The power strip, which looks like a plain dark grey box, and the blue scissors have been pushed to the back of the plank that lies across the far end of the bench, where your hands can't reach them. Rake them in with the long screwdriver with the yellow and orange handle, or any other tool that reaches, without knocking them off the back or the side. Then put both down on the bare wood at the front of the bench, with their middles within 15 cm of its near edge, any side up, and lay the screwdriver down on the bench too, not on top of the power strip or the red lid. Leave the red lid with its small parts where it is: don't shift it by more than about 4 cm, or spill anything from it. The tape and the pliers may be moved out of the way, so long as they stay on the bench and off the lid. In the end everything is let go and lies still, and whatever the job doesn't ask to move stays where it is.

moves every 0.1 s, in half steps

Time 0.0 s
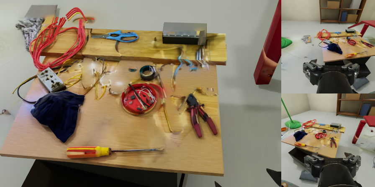C552 R537661321479558579597505523104e523620176 L377658329527558577595499468104e382624185

L522516514502514498495
L542534527502526498495
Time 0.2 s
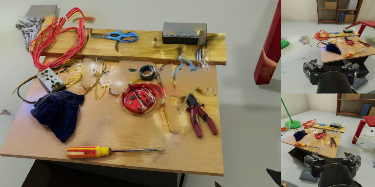C552 R537661321479558579597505523104e523620176 L380660331532557576593499462102e378625187

L566558545502542496488e390512561
L585570554503554494491e372520592
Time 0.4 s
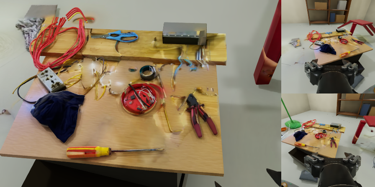C552 R537661321479558579597505523104e523620176 L387665336545555570585498447095e367626194

L589582558503558494485
L588584560503558492489
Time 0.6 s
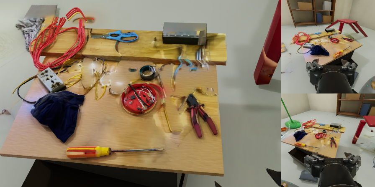C552 R537661321479558579597505523104e523620176 L397673341561552559571497430087e356630207

L588584562503560494484
L584584565503558494489
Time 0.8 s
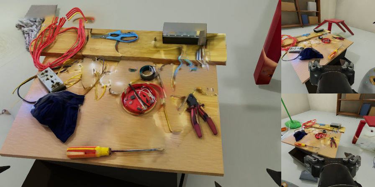C552 R537661321479558579597505523104e523620176 L407681347574549545554497416078e349634224

L584584567503558494485
L584584567504558496490
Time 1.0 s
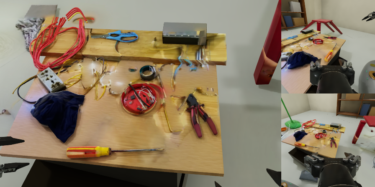C552 R537661321479558579597505523104e523620176 L416689353584547528533497406070e348639243

L580578567504554496486
L578572565503550494490
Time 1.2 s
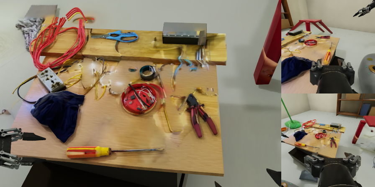C552 R537661321479558579597505523104e523620176 L424697358589545512514499401062e353642262

L558556549502538496490e549496657
L537538538500524498495e532480619
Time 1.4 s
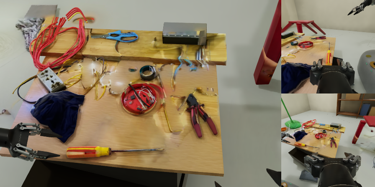C552 R537661321479558579597505523104e523620176 L430701363590543501501500400056e358642277

L512522519498512500500
L507508507
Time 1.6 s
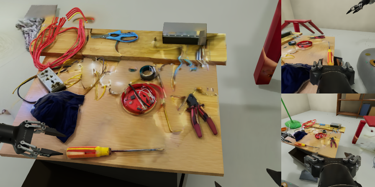C552 R537661321479558579597505523104e523620176 L431703365590543498498499400055e359641282

hold
hold
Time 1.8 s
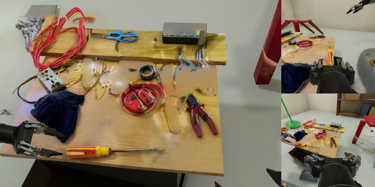C552 R537661321479558579597505523104e523620176 L431703365590543498498499400055e360641282

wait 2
L518518498
L534534498500498500500
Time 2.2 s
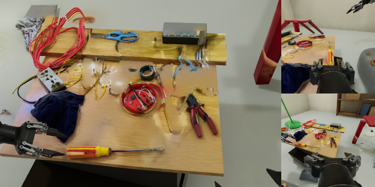C552 R537661321479558579597505523104e523620176 L433705365590543498498499400055e361641283

L544542495
L542540495e511502509
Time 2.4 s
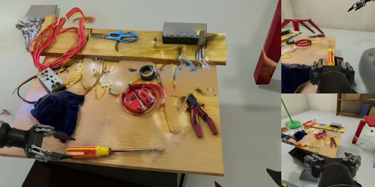C552 R537661321479558579597505523104e523620176 L438709365591542499499499400055e363642283

L536532498e505498511
L528526499
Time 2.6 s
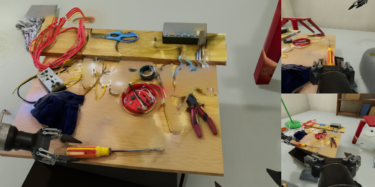C552 R537661321479558579597505523104e523620176 L441712364590543498499499400055e364642285

L516514500500500502460
L506506499500500502460
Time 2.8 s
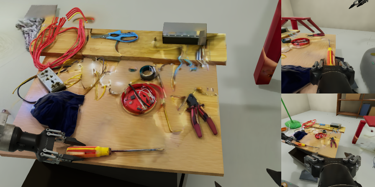C552 R537661321479558579597505523104e523620176 L443713364590543498499499400038e365643285

L498502500500498500460
L498502500500498500469
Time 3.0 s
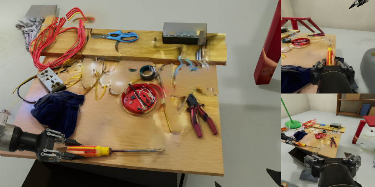C552 R537661321479558579597505523104e523620176 L443713364590543499499499400032e365643285

L498502500500500500469
L498502500500500502469
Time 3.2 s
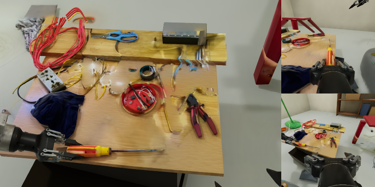C552 R537661321479558579597505523104e523620176 L443713364590543499499499400032e365643285

L498478500
L498456500
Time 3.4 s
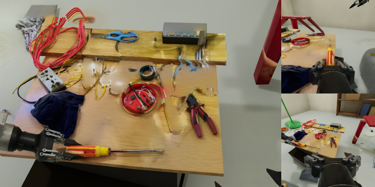C552 R537661321479558579597505523104e523620176 L443711364590544499499498400032e363642284

L500446502
L504450504
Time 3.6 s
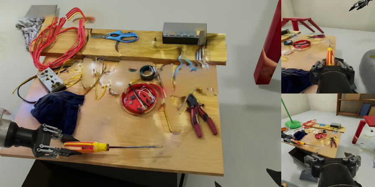C552 R537661321479558579597505523104e523620176 L443706364590544499499499400032e361642283

L504472502e478488501
L502486502e484490504
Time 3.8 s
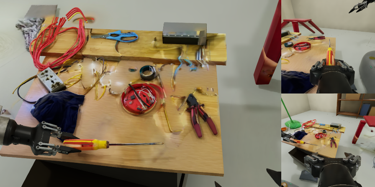C552 R537661321479558579597505523104e523620176 L443704364590544499499499400032e359641282

hold
L502494502
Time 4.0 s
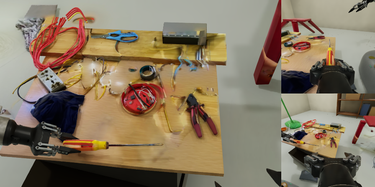C552 R537661321479558579597505523104e523620176 L443704364590544499499499400032e359640283

L502494502
L502496502
L502496502
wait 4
L511490521518502500490
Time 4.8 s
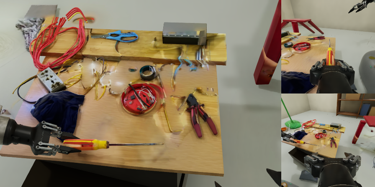C552 R537661321479558579597505523104e523620176 L443704365590544500499502400032e359640283

L523480540535504504490
L540464564555508508490
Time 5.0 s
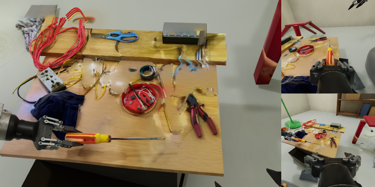C552 R537661321479558579597505523104e523620176 L445702370589546506497517402032e359640283

L554452580569512508490
L563438589576512509490
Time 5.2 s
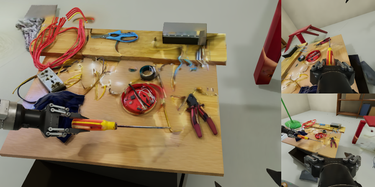C552 R537661321479558579597505523104e523620176 L450697380587547515492543410032e360640286

L563434591578512513490
L563426589577514517490
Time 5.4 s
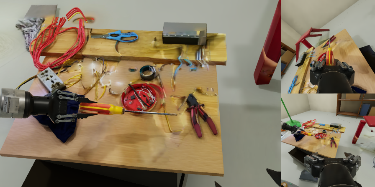C552 R537661321479558579597505523104e523620176 L455691390585547524485566426032e362639289

L563422589575512519490
L561418587571512522490
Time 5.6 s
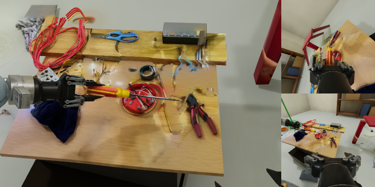C552 R537661321479558579597505523104e523620176 L461684400582546534476582447032e365638292

L560418583568512526490
L560416585568512530490
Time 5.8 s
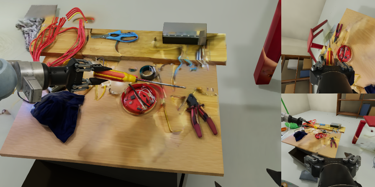C552 R537661321479558579597505523104e523620176 L466676409579545542465589470032e367637297

L560416585566512532490
L561420587565512539490e523452572
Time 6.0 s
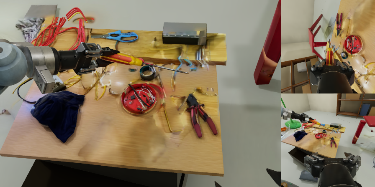C552 R537661321479558579597505523104e523620176 L472668418575544550452588494032e370633303

L559422590563510541490e527444577
L559436594562510547490
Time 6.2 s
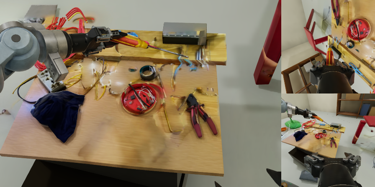C552 R537661321479558579597505523104e523620176 L477661428569543558439578515032e373628311

L562450595563512553490
L562468595559512557490
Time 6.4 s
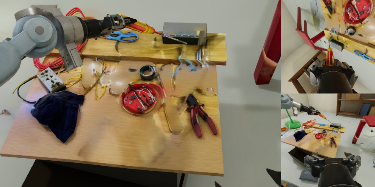C552 R537661321479558579597505523104e523620176 L483656438563543565426558534032e380622319

L556482598555510560490
L549500593549508557490
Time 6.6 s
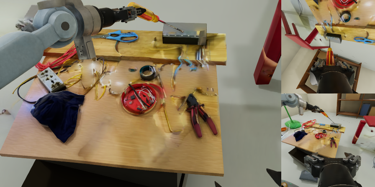C552 R537661321479558579597505523104e523620176 L489654447557542571418533546032e389615325

L544508585545506553490
L526510565533502540490
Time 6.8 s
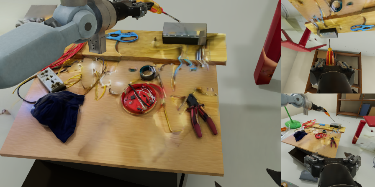C552 R537661321479558579597505523104e523620176 L494654455552540576415512552032e399610329

L515508545521502528490
L501506526510500513490
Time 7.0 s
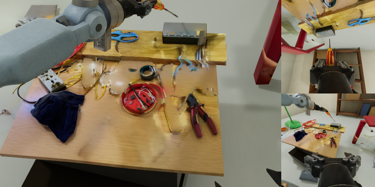C552 R537661321479558579597505523104e523620176 L496655458549539578415502553032e404608331

L495502511
L498500504
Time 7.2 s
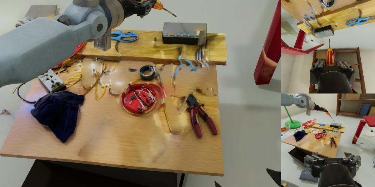C552 R537661321479558579597505523104e523620176 L495656459548540578415501552032e405607331

L500498502
hold
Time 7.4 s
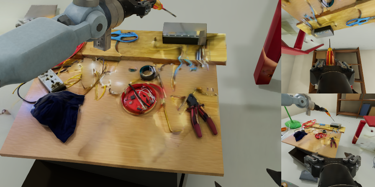C552 R537661321479558579597505523104e523620176 L495656459548540578415501552032e405607331

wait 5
L502522498
L502546496
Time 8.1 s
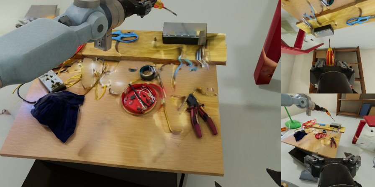C552 R537661321479558579597505523104e523620176 L496657459549538578415501552032e406608330

L496560480
L488556467
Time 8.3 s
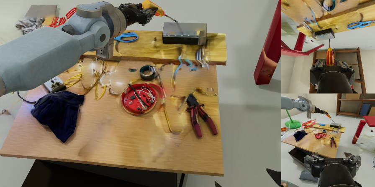C552 R537661321479558579597505523104e523620176 L496662457548539578415501552032e405610329

L484530454
L483512442
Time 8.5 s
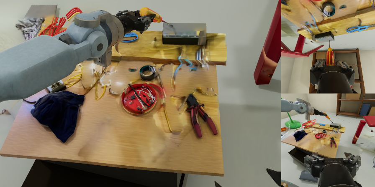C552 R537661321479558579597505523104e523620176 L493664453548539579414500552032e400613328

L492504432
L501504427
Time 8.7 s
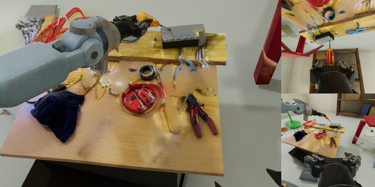C552 R537661321479558579597505523104e523620176 L492664447547539579414500551032e393615326

L507504427e452512486
L510504428e458508487
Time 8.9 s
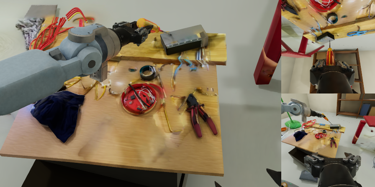C552 R537661321479558579597505523104e523620176 L492664440548539579414500551032e389617324

L516504432
L522506431
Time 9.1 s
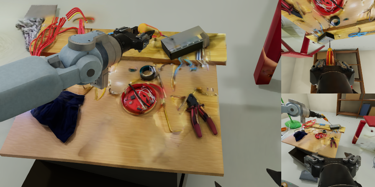C552 R537661321479558579597505523104e523620176 L494664434548539579414500552032e386618323

L528506432
L531508436
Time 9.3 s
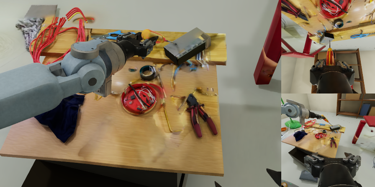C552 R537661321479558579597505523104e523620176 L496664428548539579414500552032e385620322

L535506439
L540506443
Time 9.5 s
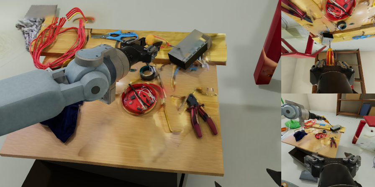C552 R537661321479558579597505523104e523620176 L499665423547539579414500551032e385621321

L540504451
L539504457
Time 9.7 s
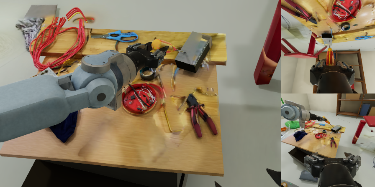C552 R537661321479558579597505523104e523620176 L503665418548539579414501552032e387622320

L521504475
L509504489
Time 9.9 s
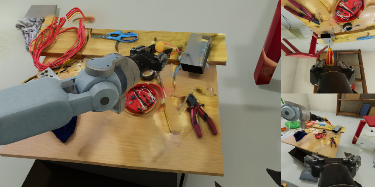C552 R537661321479558579597505523104e523620176 L505665416548539578415501552032e388623320

L502504496
L500504498
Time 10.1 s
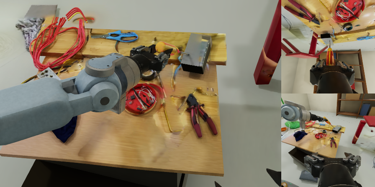C552 R537661321479558579597505523104e523620176 L505665416548539578415501552032e388623320

L500504498
hold
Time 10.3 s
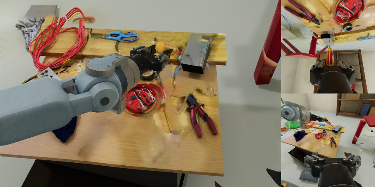C552 R537661321479558579597505523104e523620176 L505665416548539578415501552032e388623320

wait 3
L479486511498498502490
L460474523495496505490
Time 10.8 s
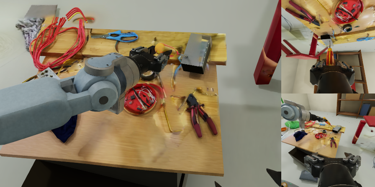C552 R537661321479558579597505523104e523620176 L503665416548542577415500552032e386622320

L430458553493492505490
L413452569491490505490
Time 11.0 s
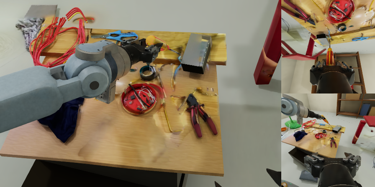C552 R537661321479558579597505523104e523620176 L496661421545546577413500550032e384619322

L407458582489486505490
L410466589487486506490
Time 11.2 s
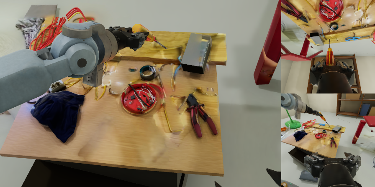C552 R537661321479558579597505523104e523620176 L488658429541550576411501546032e381615324

L408474593487486508490
L401476598487484510490
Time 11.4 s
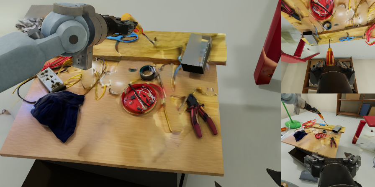C552 R537661321479558579597505523104e523620176 L479656437535556575409500542032e381611326

L406486590489486507490
L413494583489488505490e503446526
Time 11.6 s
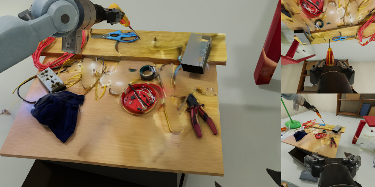C552 R537661321479558579597505523104e523620176 L470655446531560574408500539032e381606329

L434504558490492503490e503452522
L449502544496494504490
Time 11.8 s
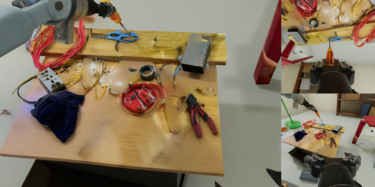C552 R537661321479558579597505523104e523620176 L464655451529562573407500537032e382602330

L474504521
L489502507
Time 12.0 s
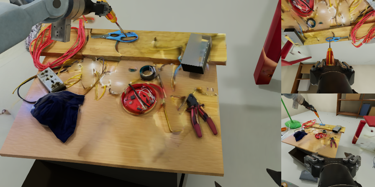C552 R537661321479558579597505523104e523620176 L462656452527563573407500536032e382601331

hold
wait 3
L500502504
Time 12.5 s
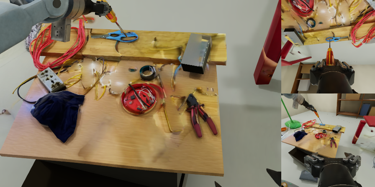C552 R537661321479558579597505523104e523620176 L462656453528563573407500536032e382601331

L503506506
L501510506
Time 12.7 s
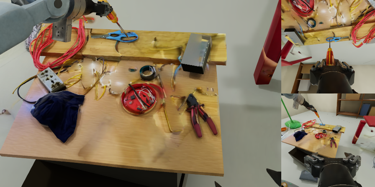C552 R537661321479558579597505523104e523620176 L463656453528563573407500536032e383601331

L499510506
L497512506e503486506
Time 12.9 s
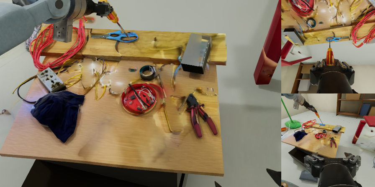C552 R537661321479558579597505523104e523620176 L463657453528563573407500536032e383601331

L498514504e501484506
L495510505
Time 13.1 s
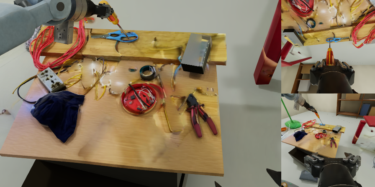C552 R537661321479558579597505523104e523620176 L463659454528563573407500536032e384599332

L496508502
L498510502
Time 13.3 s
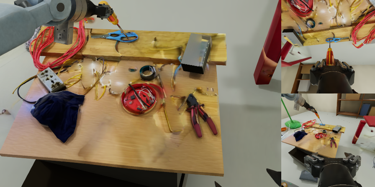C552 R537661321479558579597505523104e523620176 L463659454528563573407500536032e384599332

L500512500
L498514500
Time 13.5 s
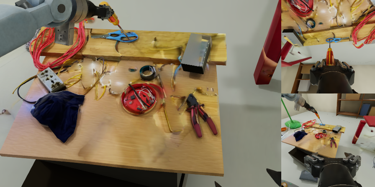C552 R537661321479558579597505523104e523620176 L463660454528562573407500536032e384600332

L496516500
L496516498e500492504
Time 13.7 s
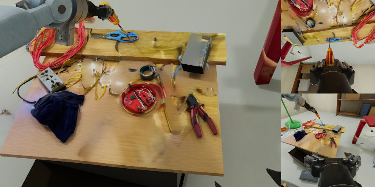C552 R537661321479558579597505523104e523620176 L463660454528562573407500536032e384599332

L500500500
L500500500500500500490
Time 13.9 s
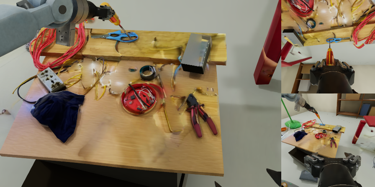C552 R537661321479558579597505523104e523620176 L464660454528562573407500536032e384598332

hold
L498504500
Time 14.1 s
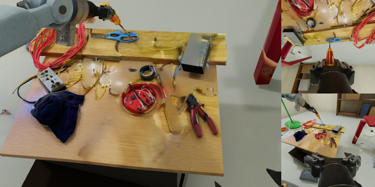C552 R537661321479558579597505523104e523620176 L464660454528562573407500536032e384598332

hold
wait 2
L490500487
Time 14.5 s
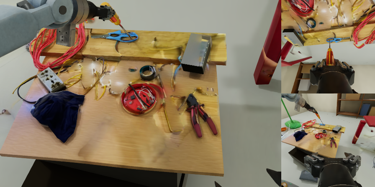C552 R537661321479558579597505523104e523620176 L463660454528562573407500536032e383598332

L483498472
L475498457
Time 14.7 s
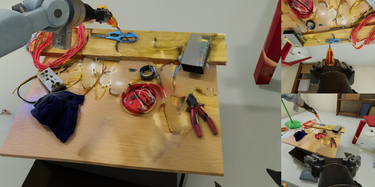C552 R537661321479558579597505523104e523620176 L461660451528562574406500535032e379599331

L476498448
L475498445
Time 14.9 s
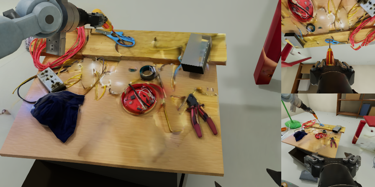C552 R537661321479558579597505523104e523620176 L458660446528562574406500535032e373600329

L475498443
L475498445
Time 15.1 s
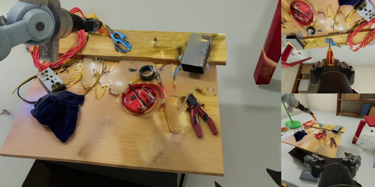C552 R537661321479558579597505523104e523620176 L454660440528562574406500535032e367601326

L475498443
L475500443
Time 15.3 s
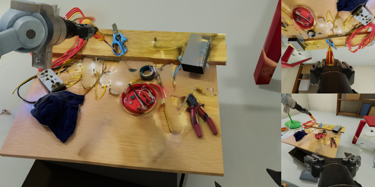C552 R537661321479558579597505523104e523620176 L451660435528562574407500535032e362601323

L473502445
L476506447
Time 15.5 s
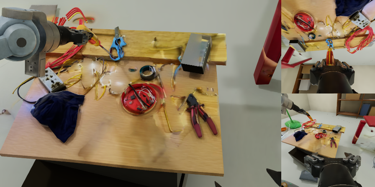C552 R537661321479558579597505523104e523620176 L449661429528562574407500536032e357602320

L476510448
L476514448
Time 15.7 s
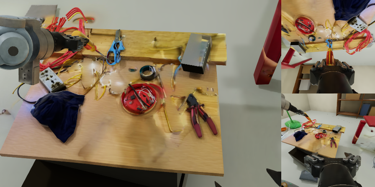C552 R537661321479558579597505523104e523620176 L446662425528562574407500536032e353602317

L476518448
L479516458
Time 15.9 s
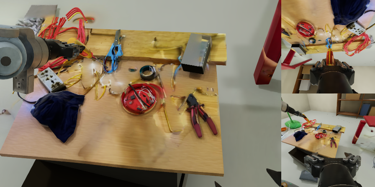C552 R537661321479558579597505523104e523620176 L443664420528562573407501536032e350602314

L484510468
L492504483
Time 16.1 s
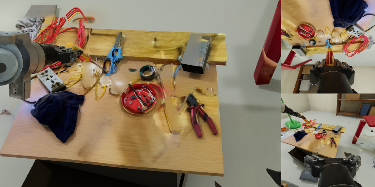C552 R537661321479558579597505523104e523620176 L442664417529562573407501536032e348602313

L497502494
L498502498
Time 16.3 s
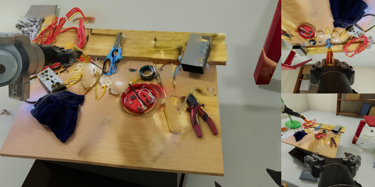C552 R537661321479558579597505523104e523620176 L442664417529562573407501536032e347602312

hold
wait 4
L498474500
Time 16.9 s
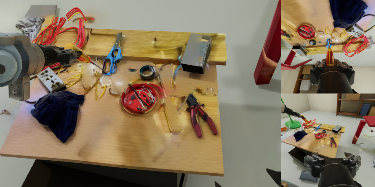C552 R537661321479558579597505523104e523620176 L442664416528562573407500536032e347602312

L498446502
Re531472488 L504438498495482474490
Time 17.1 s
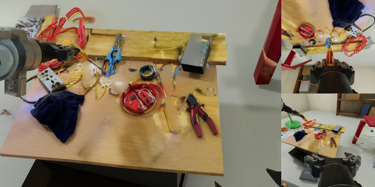C552 R537660322479558579597505523104e524619175 L442659416528562573406504533032e346601312

Re541464487 L511448491490464451490
R495512523498502498500 L512488478485458439490
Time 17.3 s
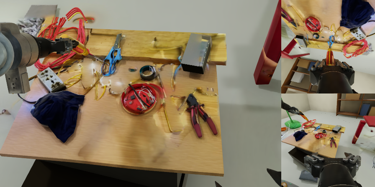C552 R537661322479559578597504522104e527618175 L442655415529560575405524518032e346604309

R494516555500508500500 L511508475482454434490
R488520588502512502500 L505526473480452434490
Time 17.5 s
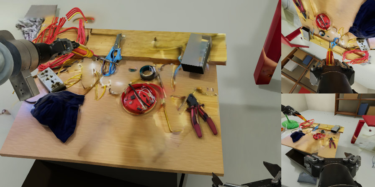C552 R537663329483559579598504519104e529624180 L443657413530558576412547499032e346610305

R488528606500516500500e556566582 L509530473480454432490e512580446
R485530615500516500500e601540591 L515540470480456430490e517586438
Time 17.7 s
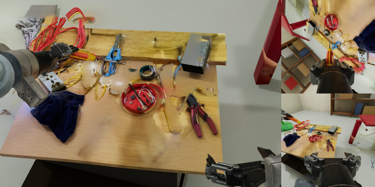C552 R536666340488558580599504512104e535631189 L443660410531555577428566481032e346618300

R483534611500514500500 L515546470480456430490
R484540607498514500494 L511556473478458430490
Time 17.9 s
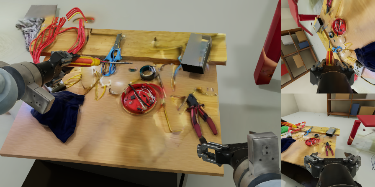C552 R534668352492558581600504506103e545634200 L445666407533553578451580466032e349626293

R486542606498516498494e581526621 L511558473477458428490
R490544606496516498494e551532627 L505564475478458430490
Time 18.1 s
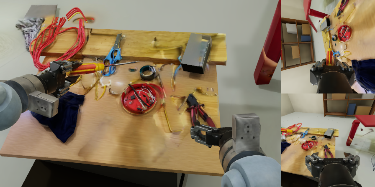C552 R533672364497558582600504500099e551638213 L446671404534551579479586454032e352634285

R490546604496516498500 L505568475478458430490e566592397
R496546605496518498500 L501570476475458428490e582590390
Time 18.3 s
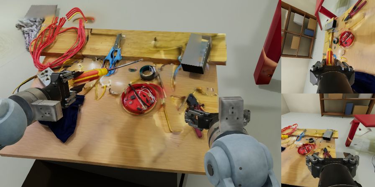C552 R531675376502558582600504495097e551643226 L447678401536548580509584446032e359643275

R494546603496518498500e484534619 L499574474473458427490
R500546603496520498495 L497572476473460427490
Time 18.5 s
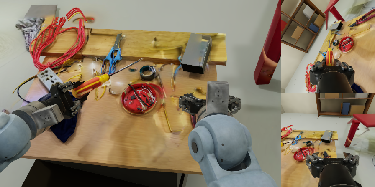C552 R530678387507558581599503489097e547647239 L448685399537546581538571441032e367650265

R500550601496520498495 L501568476475462426490
R502552600496520498495e471510612 L497564476473462429490
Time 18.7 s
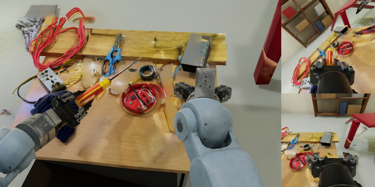C552 R528681399512558581599503483093e542650251 L449691396539543581563552442032e376654256

R506554600494520499500e477496615 L497562474473464427490
R510554600494520497500 L498556480476466432490
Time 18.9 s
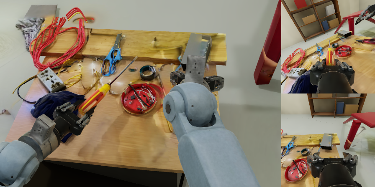C552 R527684411516558580597503478092e538650263 L450696394540541582580528447032e385656249

R510556598494522499500 L496558480477470438490
R513558591494522499500 L496560486485480457490e515502488
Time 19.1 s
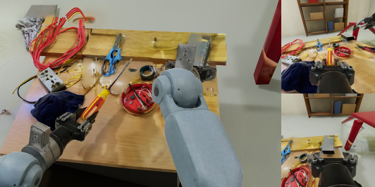C552 R525687423521558579596503472092e531649275 L450701392540538583589506454032e390657246

R516558587494522499500e470464606 L497568492491488477490e487498510
R521552560494518497495e490462584 L498564496495496493490
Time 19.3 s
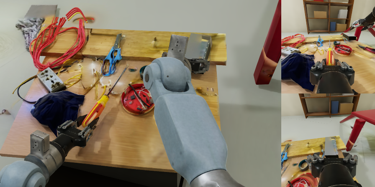C552 R523690433525558578594504467091e527645286 L449708391540538583590500457032e389657246

R529542537493514495495 L502552500
R529536507494510499500 L500526504
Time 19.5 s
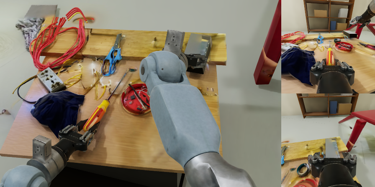C552 R523691437527558577594503465088e525643291 L449713391540538584590500457032e389657247

R529528489494508499500 L504508502e487498512
R532524480496508498500 L504502502e487498510
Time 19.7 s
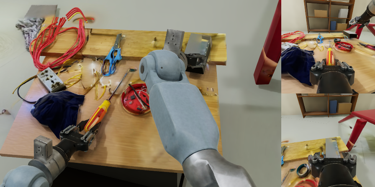C552 R524692438527559576594502465087e525642292 L449713391540538583590499457032e388657248

R530522480496506498500
R528522481496506498500
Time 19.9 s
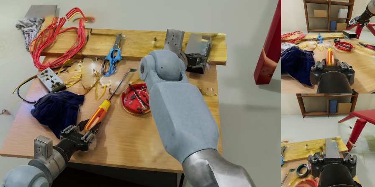C552 R524692438528559576593502464087e525642292 L450713391540538583590499457032e387657249

R528522481496506498500
R518516486
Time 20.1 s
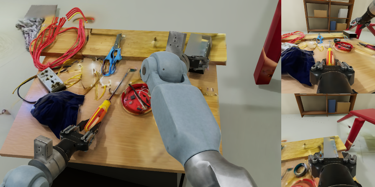C552 R526694436529559575593501463087e526642292 L450713391540538583590499457032e387657249

R511510491
R507506495
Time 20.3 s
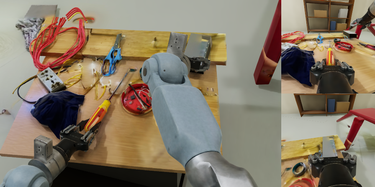C552 R527694436529560575593501462087e526643291 L450713391540538583590499457032e387657249

R504502498
hold
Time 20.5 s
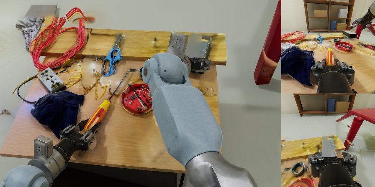C552 R527695435530560574593501462087e526643291 L449713391540538584590499457032e387657249

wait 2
R506516513 L500500498500500500519
R513530529 L500500498500500500519
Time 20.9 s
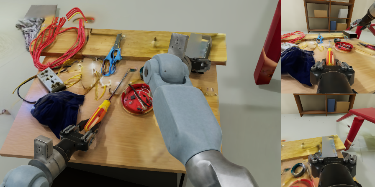C552 R528697437529560575593502462087e526642293 L449713391540538584590499457038e387657249

R519542538500502500500 L500500500500500500517
R521546542 L502498500500500500506e471494513
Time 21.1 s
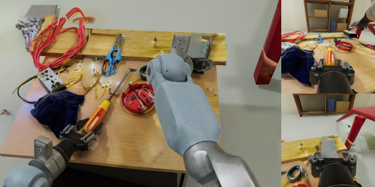C552 R529700442530559575592502462087e524639297 L449713391539538584591498458049e387657249

R518546534e486462552 L502474500e461492511
R519540528498502498500e488462550 L500446502
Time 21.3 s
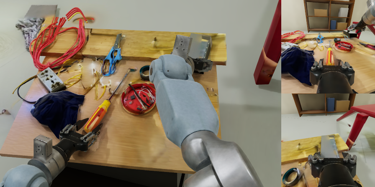C552 R531705445530559575592502461087e523636302 L449711391540539583590499457049e384656250

R517530526 L504430536498498502506
R513528523 L506434564492496503506
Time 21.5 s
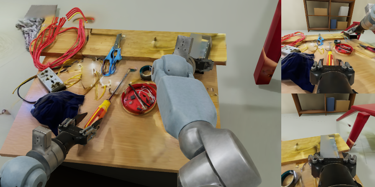C552 R532707448530559575592502461087e521633306 L449706394538542582591500458052e383656253

R509516511498502500460 L506450602488494503512e510496602
R506508501498502500460 L508476620487494506509e519488627
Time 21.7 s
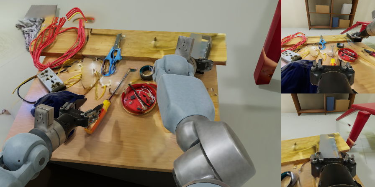C552 R533709448531560574592502461067e519631308 L450702405536547581592499460059e385656263

R500500500500500500460 L507496626485494508514
R498498502500500500460 L507502624483492508510
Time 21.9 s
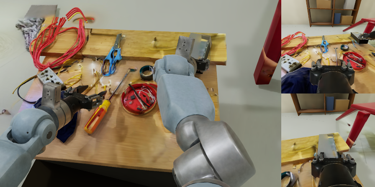C552 R533709448531560574592501461052e519631308 L451702417533553578592499462067e389653276

R496498502500500500460 L505502614483494508513
R498498502500500500460 L501500607485494506508e525446626
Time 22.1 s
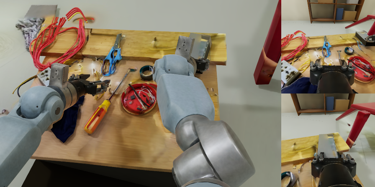C552 R533709448531560574592501461052e520631308 L452703428530558576593499464074e394649288

R495470495500500500460e531506488 L497502579488494503508e510450600
R493442489e549514474 L494504555493496507500
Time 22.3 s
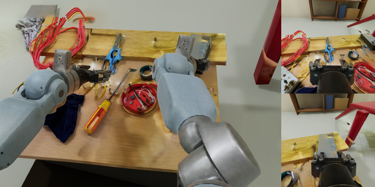C552 R533707446532561573591501459052e522632306 L452702436528561574594499465078e395645297

R489428495 L497506525495498505500
R484434498 L497500508
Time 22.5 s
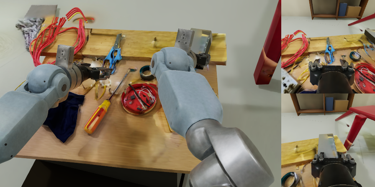C552 R532700446531560573592501460052e526633304 L452703438527562573594499466080e396643300

R488462499 L496502500e481492508
R498484500 Le481492508
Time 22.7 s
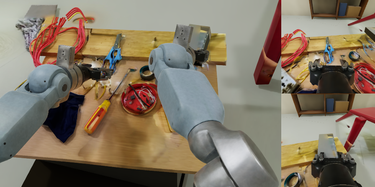C552 R531697446531560574592501461052e527633303 L453703437528563573594498466080e396643301

L490498503
L492498503
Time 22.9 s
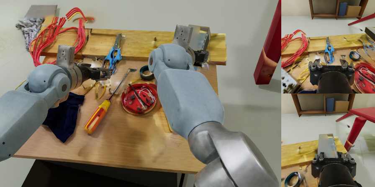C552 R531698445531560574592501461052e527634303 L453703438527563573594499466080e395642301

R502496502 L494500501
R502496502 L496500500
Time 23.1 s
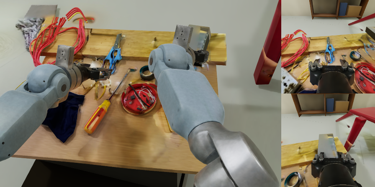C552 R531697445531560574592501461052e527634303 L452703438527563573594499466080e395642301

R502496502
hold
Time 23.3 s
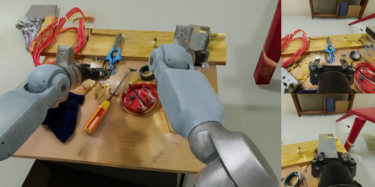C552 R531697445531560574592501461052e527634303 L452703438527563573594499466080e394642301

hold
hold
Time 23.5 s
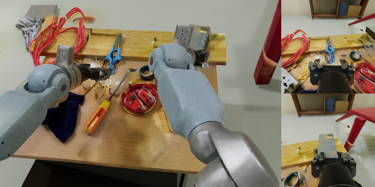C552 R531697446531560574592501461052e527634303 L452703438527563573594499466080e394642301

hold
hold
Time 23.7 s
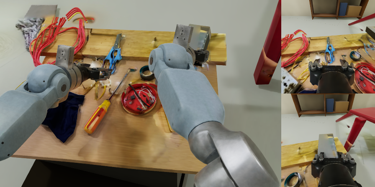C552 R531697446531560574592501461052e527633303 L452703438527563573594499466080e394642301

hold
hold
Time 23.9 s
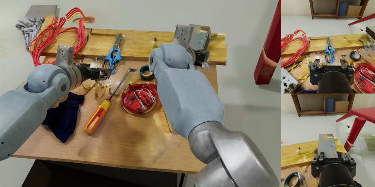C552 R531697446531560574592501461052e528633303 L452703438527563573594499466080e394642301

hold
hold
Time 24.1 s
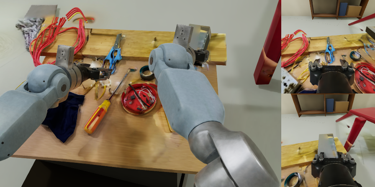C552 R531697446531560574592501461052e528633303 L452703438527563573594499466080e394642301

hold
hold
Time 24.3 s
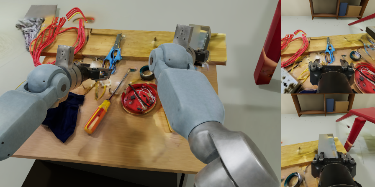C552 R531697446531560574592501461052e528633303 L452703438527563573594499466080e394642301

hold
hold
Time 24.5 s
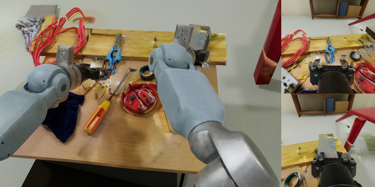C552 R531697446531560574592501461052e528633303 L452703438527563573594499466080e394642301

hold
hold
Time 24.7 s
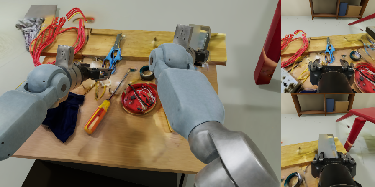C552 R531697446531560574592501461052e528633303 L452703438527563573594499466080e394642301

hold
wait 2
R491502471500496500490 L504518516
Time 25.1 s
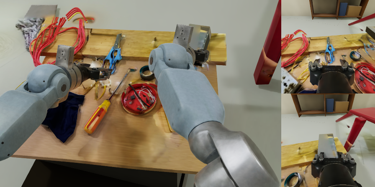C552 R531697445531560574592501461052e528634301 L452703438527562573594499466080e395642302

R483504442500492500490 L509536529500502500500
R468512403500486502490 L514548531
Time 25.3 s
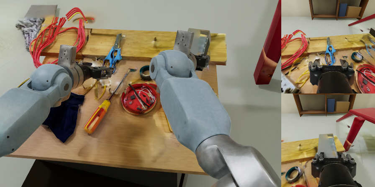C552 R530697438529560575593501464052e533638294 L453706442528562574594499465080e398639305

R456510380500482502490 L509550529
R450508371500480502490 L509542525e534460546
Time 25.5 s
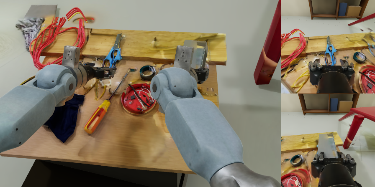C552 R527699425524560576595501469052e540642283 L454710445528562574594499465080e402636310

R448504369500478502490 L507538521e535458544
R450506365500480502490 L501524510498502502460
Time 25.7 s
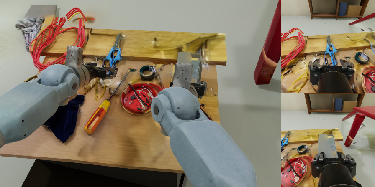C552 R523699412519560578597501476052e546644271 L455713447528562573594499465075e405632314

R450508363500480502490 L500514498498500502460
R448508363500480502490 L500508496500500500460
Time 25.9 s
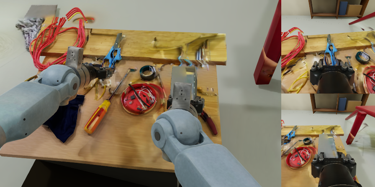C552 R519700399513560579598501483052e552643260 L455713448528562573594499465048e405631314

R452508365500480502490 L502504498500500500460
R456518386500482502490 L504506496498502500460
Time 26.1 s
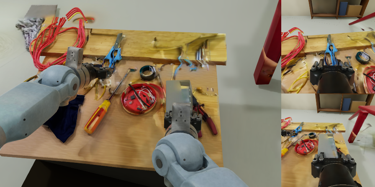C552 R515700386508559580599501489052e557641250 L455714448528562574594499465046e405631314

R464530404498486500490e517490425 L504504496498502500460
R476544434498492500490e498502448 L501478490500500500460
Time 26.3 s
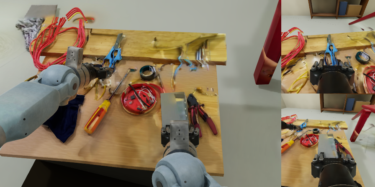C552 R512703378505559580600501494052e559640244 L455713447528563573594499465046e404632314

R485556455 L500452482
R493556475 L503438488e442514483
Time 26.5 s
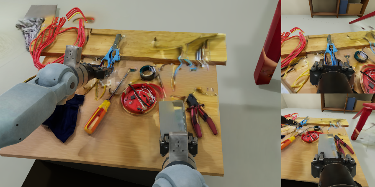C552 R511708375504559581600501494052e558641242 L454709445527563573594499466046e400635311

R493558479 L509436493e451502494
R497536488 L508462497
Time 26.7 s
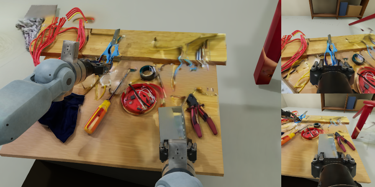C552 R511712373504559580600501494052e557641241 L454704444527563573594499466046e395635310

R497518492 L508484501
R498504496
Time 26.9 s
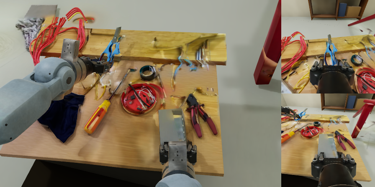C552 R511713373504560580600501494052e557641241 L455703444528562573594499465046e395635310

R498504496
R498504498
hold
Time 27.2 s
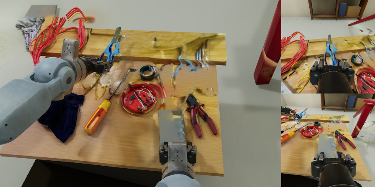C552 R510714373504560580600501494052e557642241 L455703444528562573594499465046e395635310

hold
hold
hold
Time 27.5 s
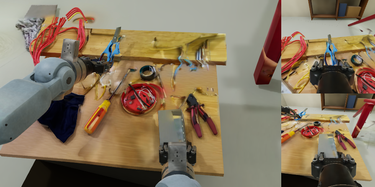C552 R510714373504560580600501494052e557642241 L455703444528562573594499465046e394635310

R500500500500500500530 L503496473498508502490
R500500500500500500530 L506494447496516502490
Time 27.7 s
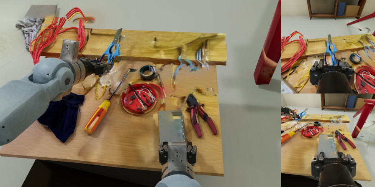C552 R510714373504560580600501494063e557642241 L455703441530563572592500462046e391636308

R500500498500500500526 L508492412496524502490
R500500498500500500509 L513490390495530505490
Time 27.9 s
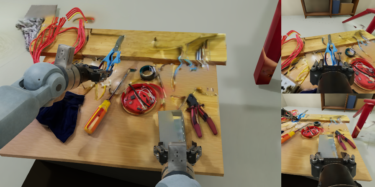C552 R510714373504560580600501494079e557641241 L455703431535565567589500454046e383638304

R500476486 L517488375495534505490e400502455
R501454472 L521482373495536505490e403490461
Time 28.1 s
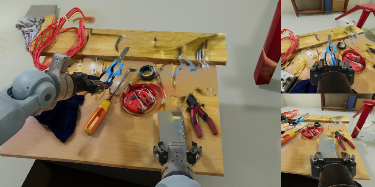C552 R510711371504560580600501494080e558640239 L456702419542568561582500443046e373638300

R512424452 L517484371495538507490
R523408439 L519484371495536505490
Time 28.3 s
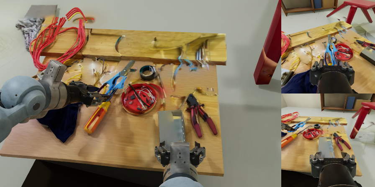C552 R513703366505560580600501494080e563636235 L457701405548570553574500433046e365636296

R539410435 L515486371495534505490
R545420436e555426437 L515486371495536505490
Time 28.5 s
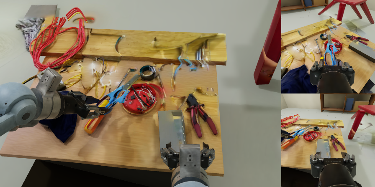C552 R517694359504560580600501494080e569629230 L459700392553572545565500424046e358634293

R539442451e540438449 L512494384495532505490e440462489
R524460465 L510502396497528506490e451464494
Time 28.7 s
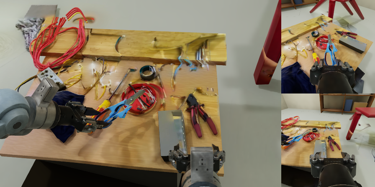C552 R521689355504560580600501494080e573624225 L459700381556574538557499418046e352630292

R512480482 L509520424498520504490
R503494494 L508534451498512502490
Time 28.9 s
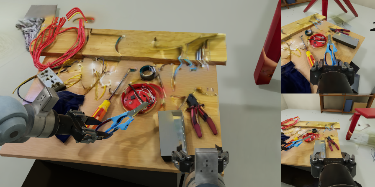C552 R522687354504559580600501494080e574621224 L461702374557574534552499414046e350629291

L502550470498506502490
L498558482e502500502
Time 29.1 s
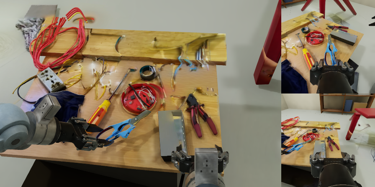C552 R522687354504559580600501494080e574621224 L461707371558575533550499414046e350629291

L498554486e504500504
L499546490
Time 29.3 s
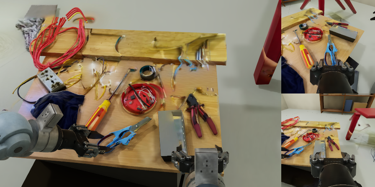C552 R522687353504559580600501494080e574621224 L460713370558575532550499413046e350629291

L500524498
L500512498
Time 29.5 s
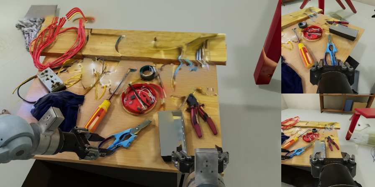C552 R522687353504559580600501494080e574621224 L460714370558575532550499413046e351630291

hold
hold
hold
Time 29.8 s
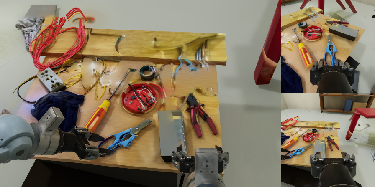C552 R522687353504560580600501494080e574621224 L461714370558575532550499413046e351630291

L500502500500500500520
L500502500500500500520
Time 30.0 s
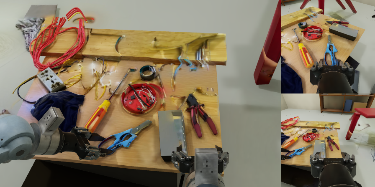C552 R522688353504560580600501494080e574621224 L460715370558575533550499413053e351630291

L500502500500500500517
L502498500500500500506
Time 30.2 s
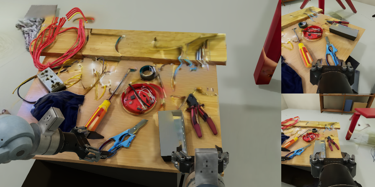C552 R522688353504560580600501494080e574621224 L460715370557575533550499414064e351630291

hold
hold
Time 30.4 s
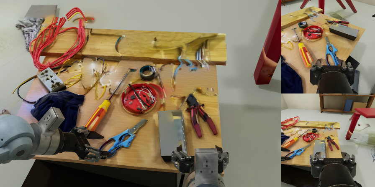C552 R522688353504560580600501494080e574621224 L460715370557575533550499414065e351630291

hold
L495474493
L488450483
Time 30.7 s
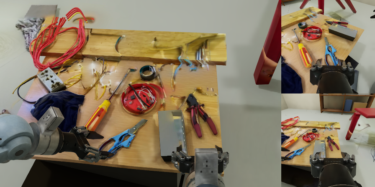C552 R522688353504560580600501494080e574621224 L460712369557575532550499413065e349629290

L470420471
L461402458
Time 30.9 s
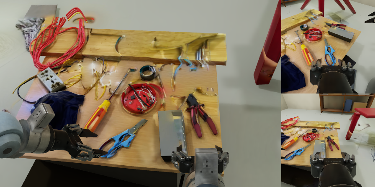C552 R522688353504560580600501494080e574621224 L456704365557576532550499414065e344625287

L456404449
L457412445e431432466
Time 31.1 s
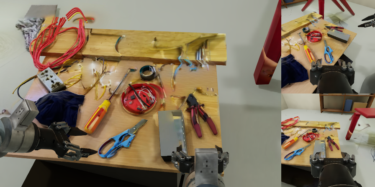C552 R522688353504560580600501494080e574621224 L451695360557575533551499414065e337620284

L467438456e445438478
L476456471
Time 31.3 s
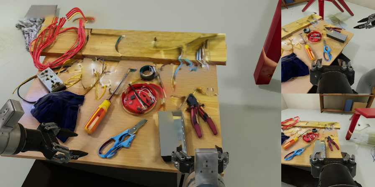C552 R522688353504560580600501494080e574621224 L448689356557575533550499414065e332614282

L490478483
L495492495
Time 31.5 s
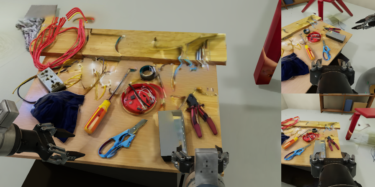C552 R522688353504560580600501494080e574621224 L447687355557575532550499413065e331613281

hold
hold
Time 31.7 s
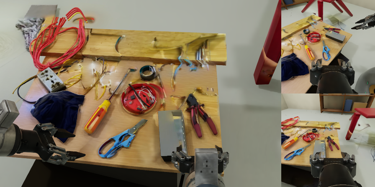C552 R522688353504560580600501494080e574621224 L448687355558575532550499413065e331613281

hold
hold
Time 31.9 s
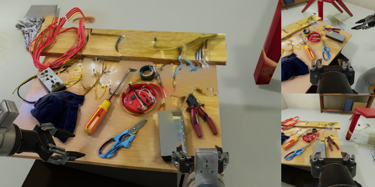C552 R522688353504560580600501494080e574621224 L448687355558575532550499413065e331613281

hold
hold
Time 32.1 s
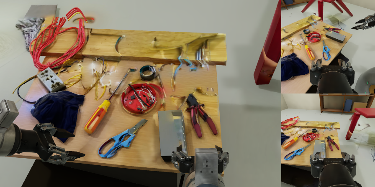C552 R522688353504560580600501494080e574621224 L447687355558575533550499413065e331613281

hold
hold
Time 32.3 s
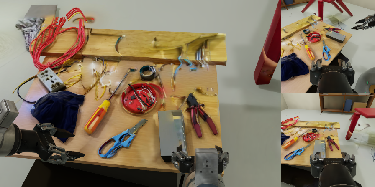C552 R522688353504560580600501494080e574621224 L447687355558575533550499413065e331613281

hold
hold
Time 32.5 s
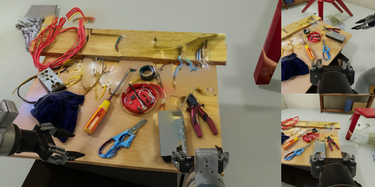C552 R522688353504560580600501494080e574621224 L447687355558575533550499413065e331612281

hold
hold
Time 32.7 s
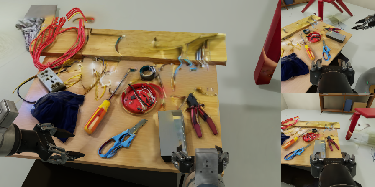C552 R522688353504560580600501494080e574621224 L447687355558575533550499413065e331612281

done
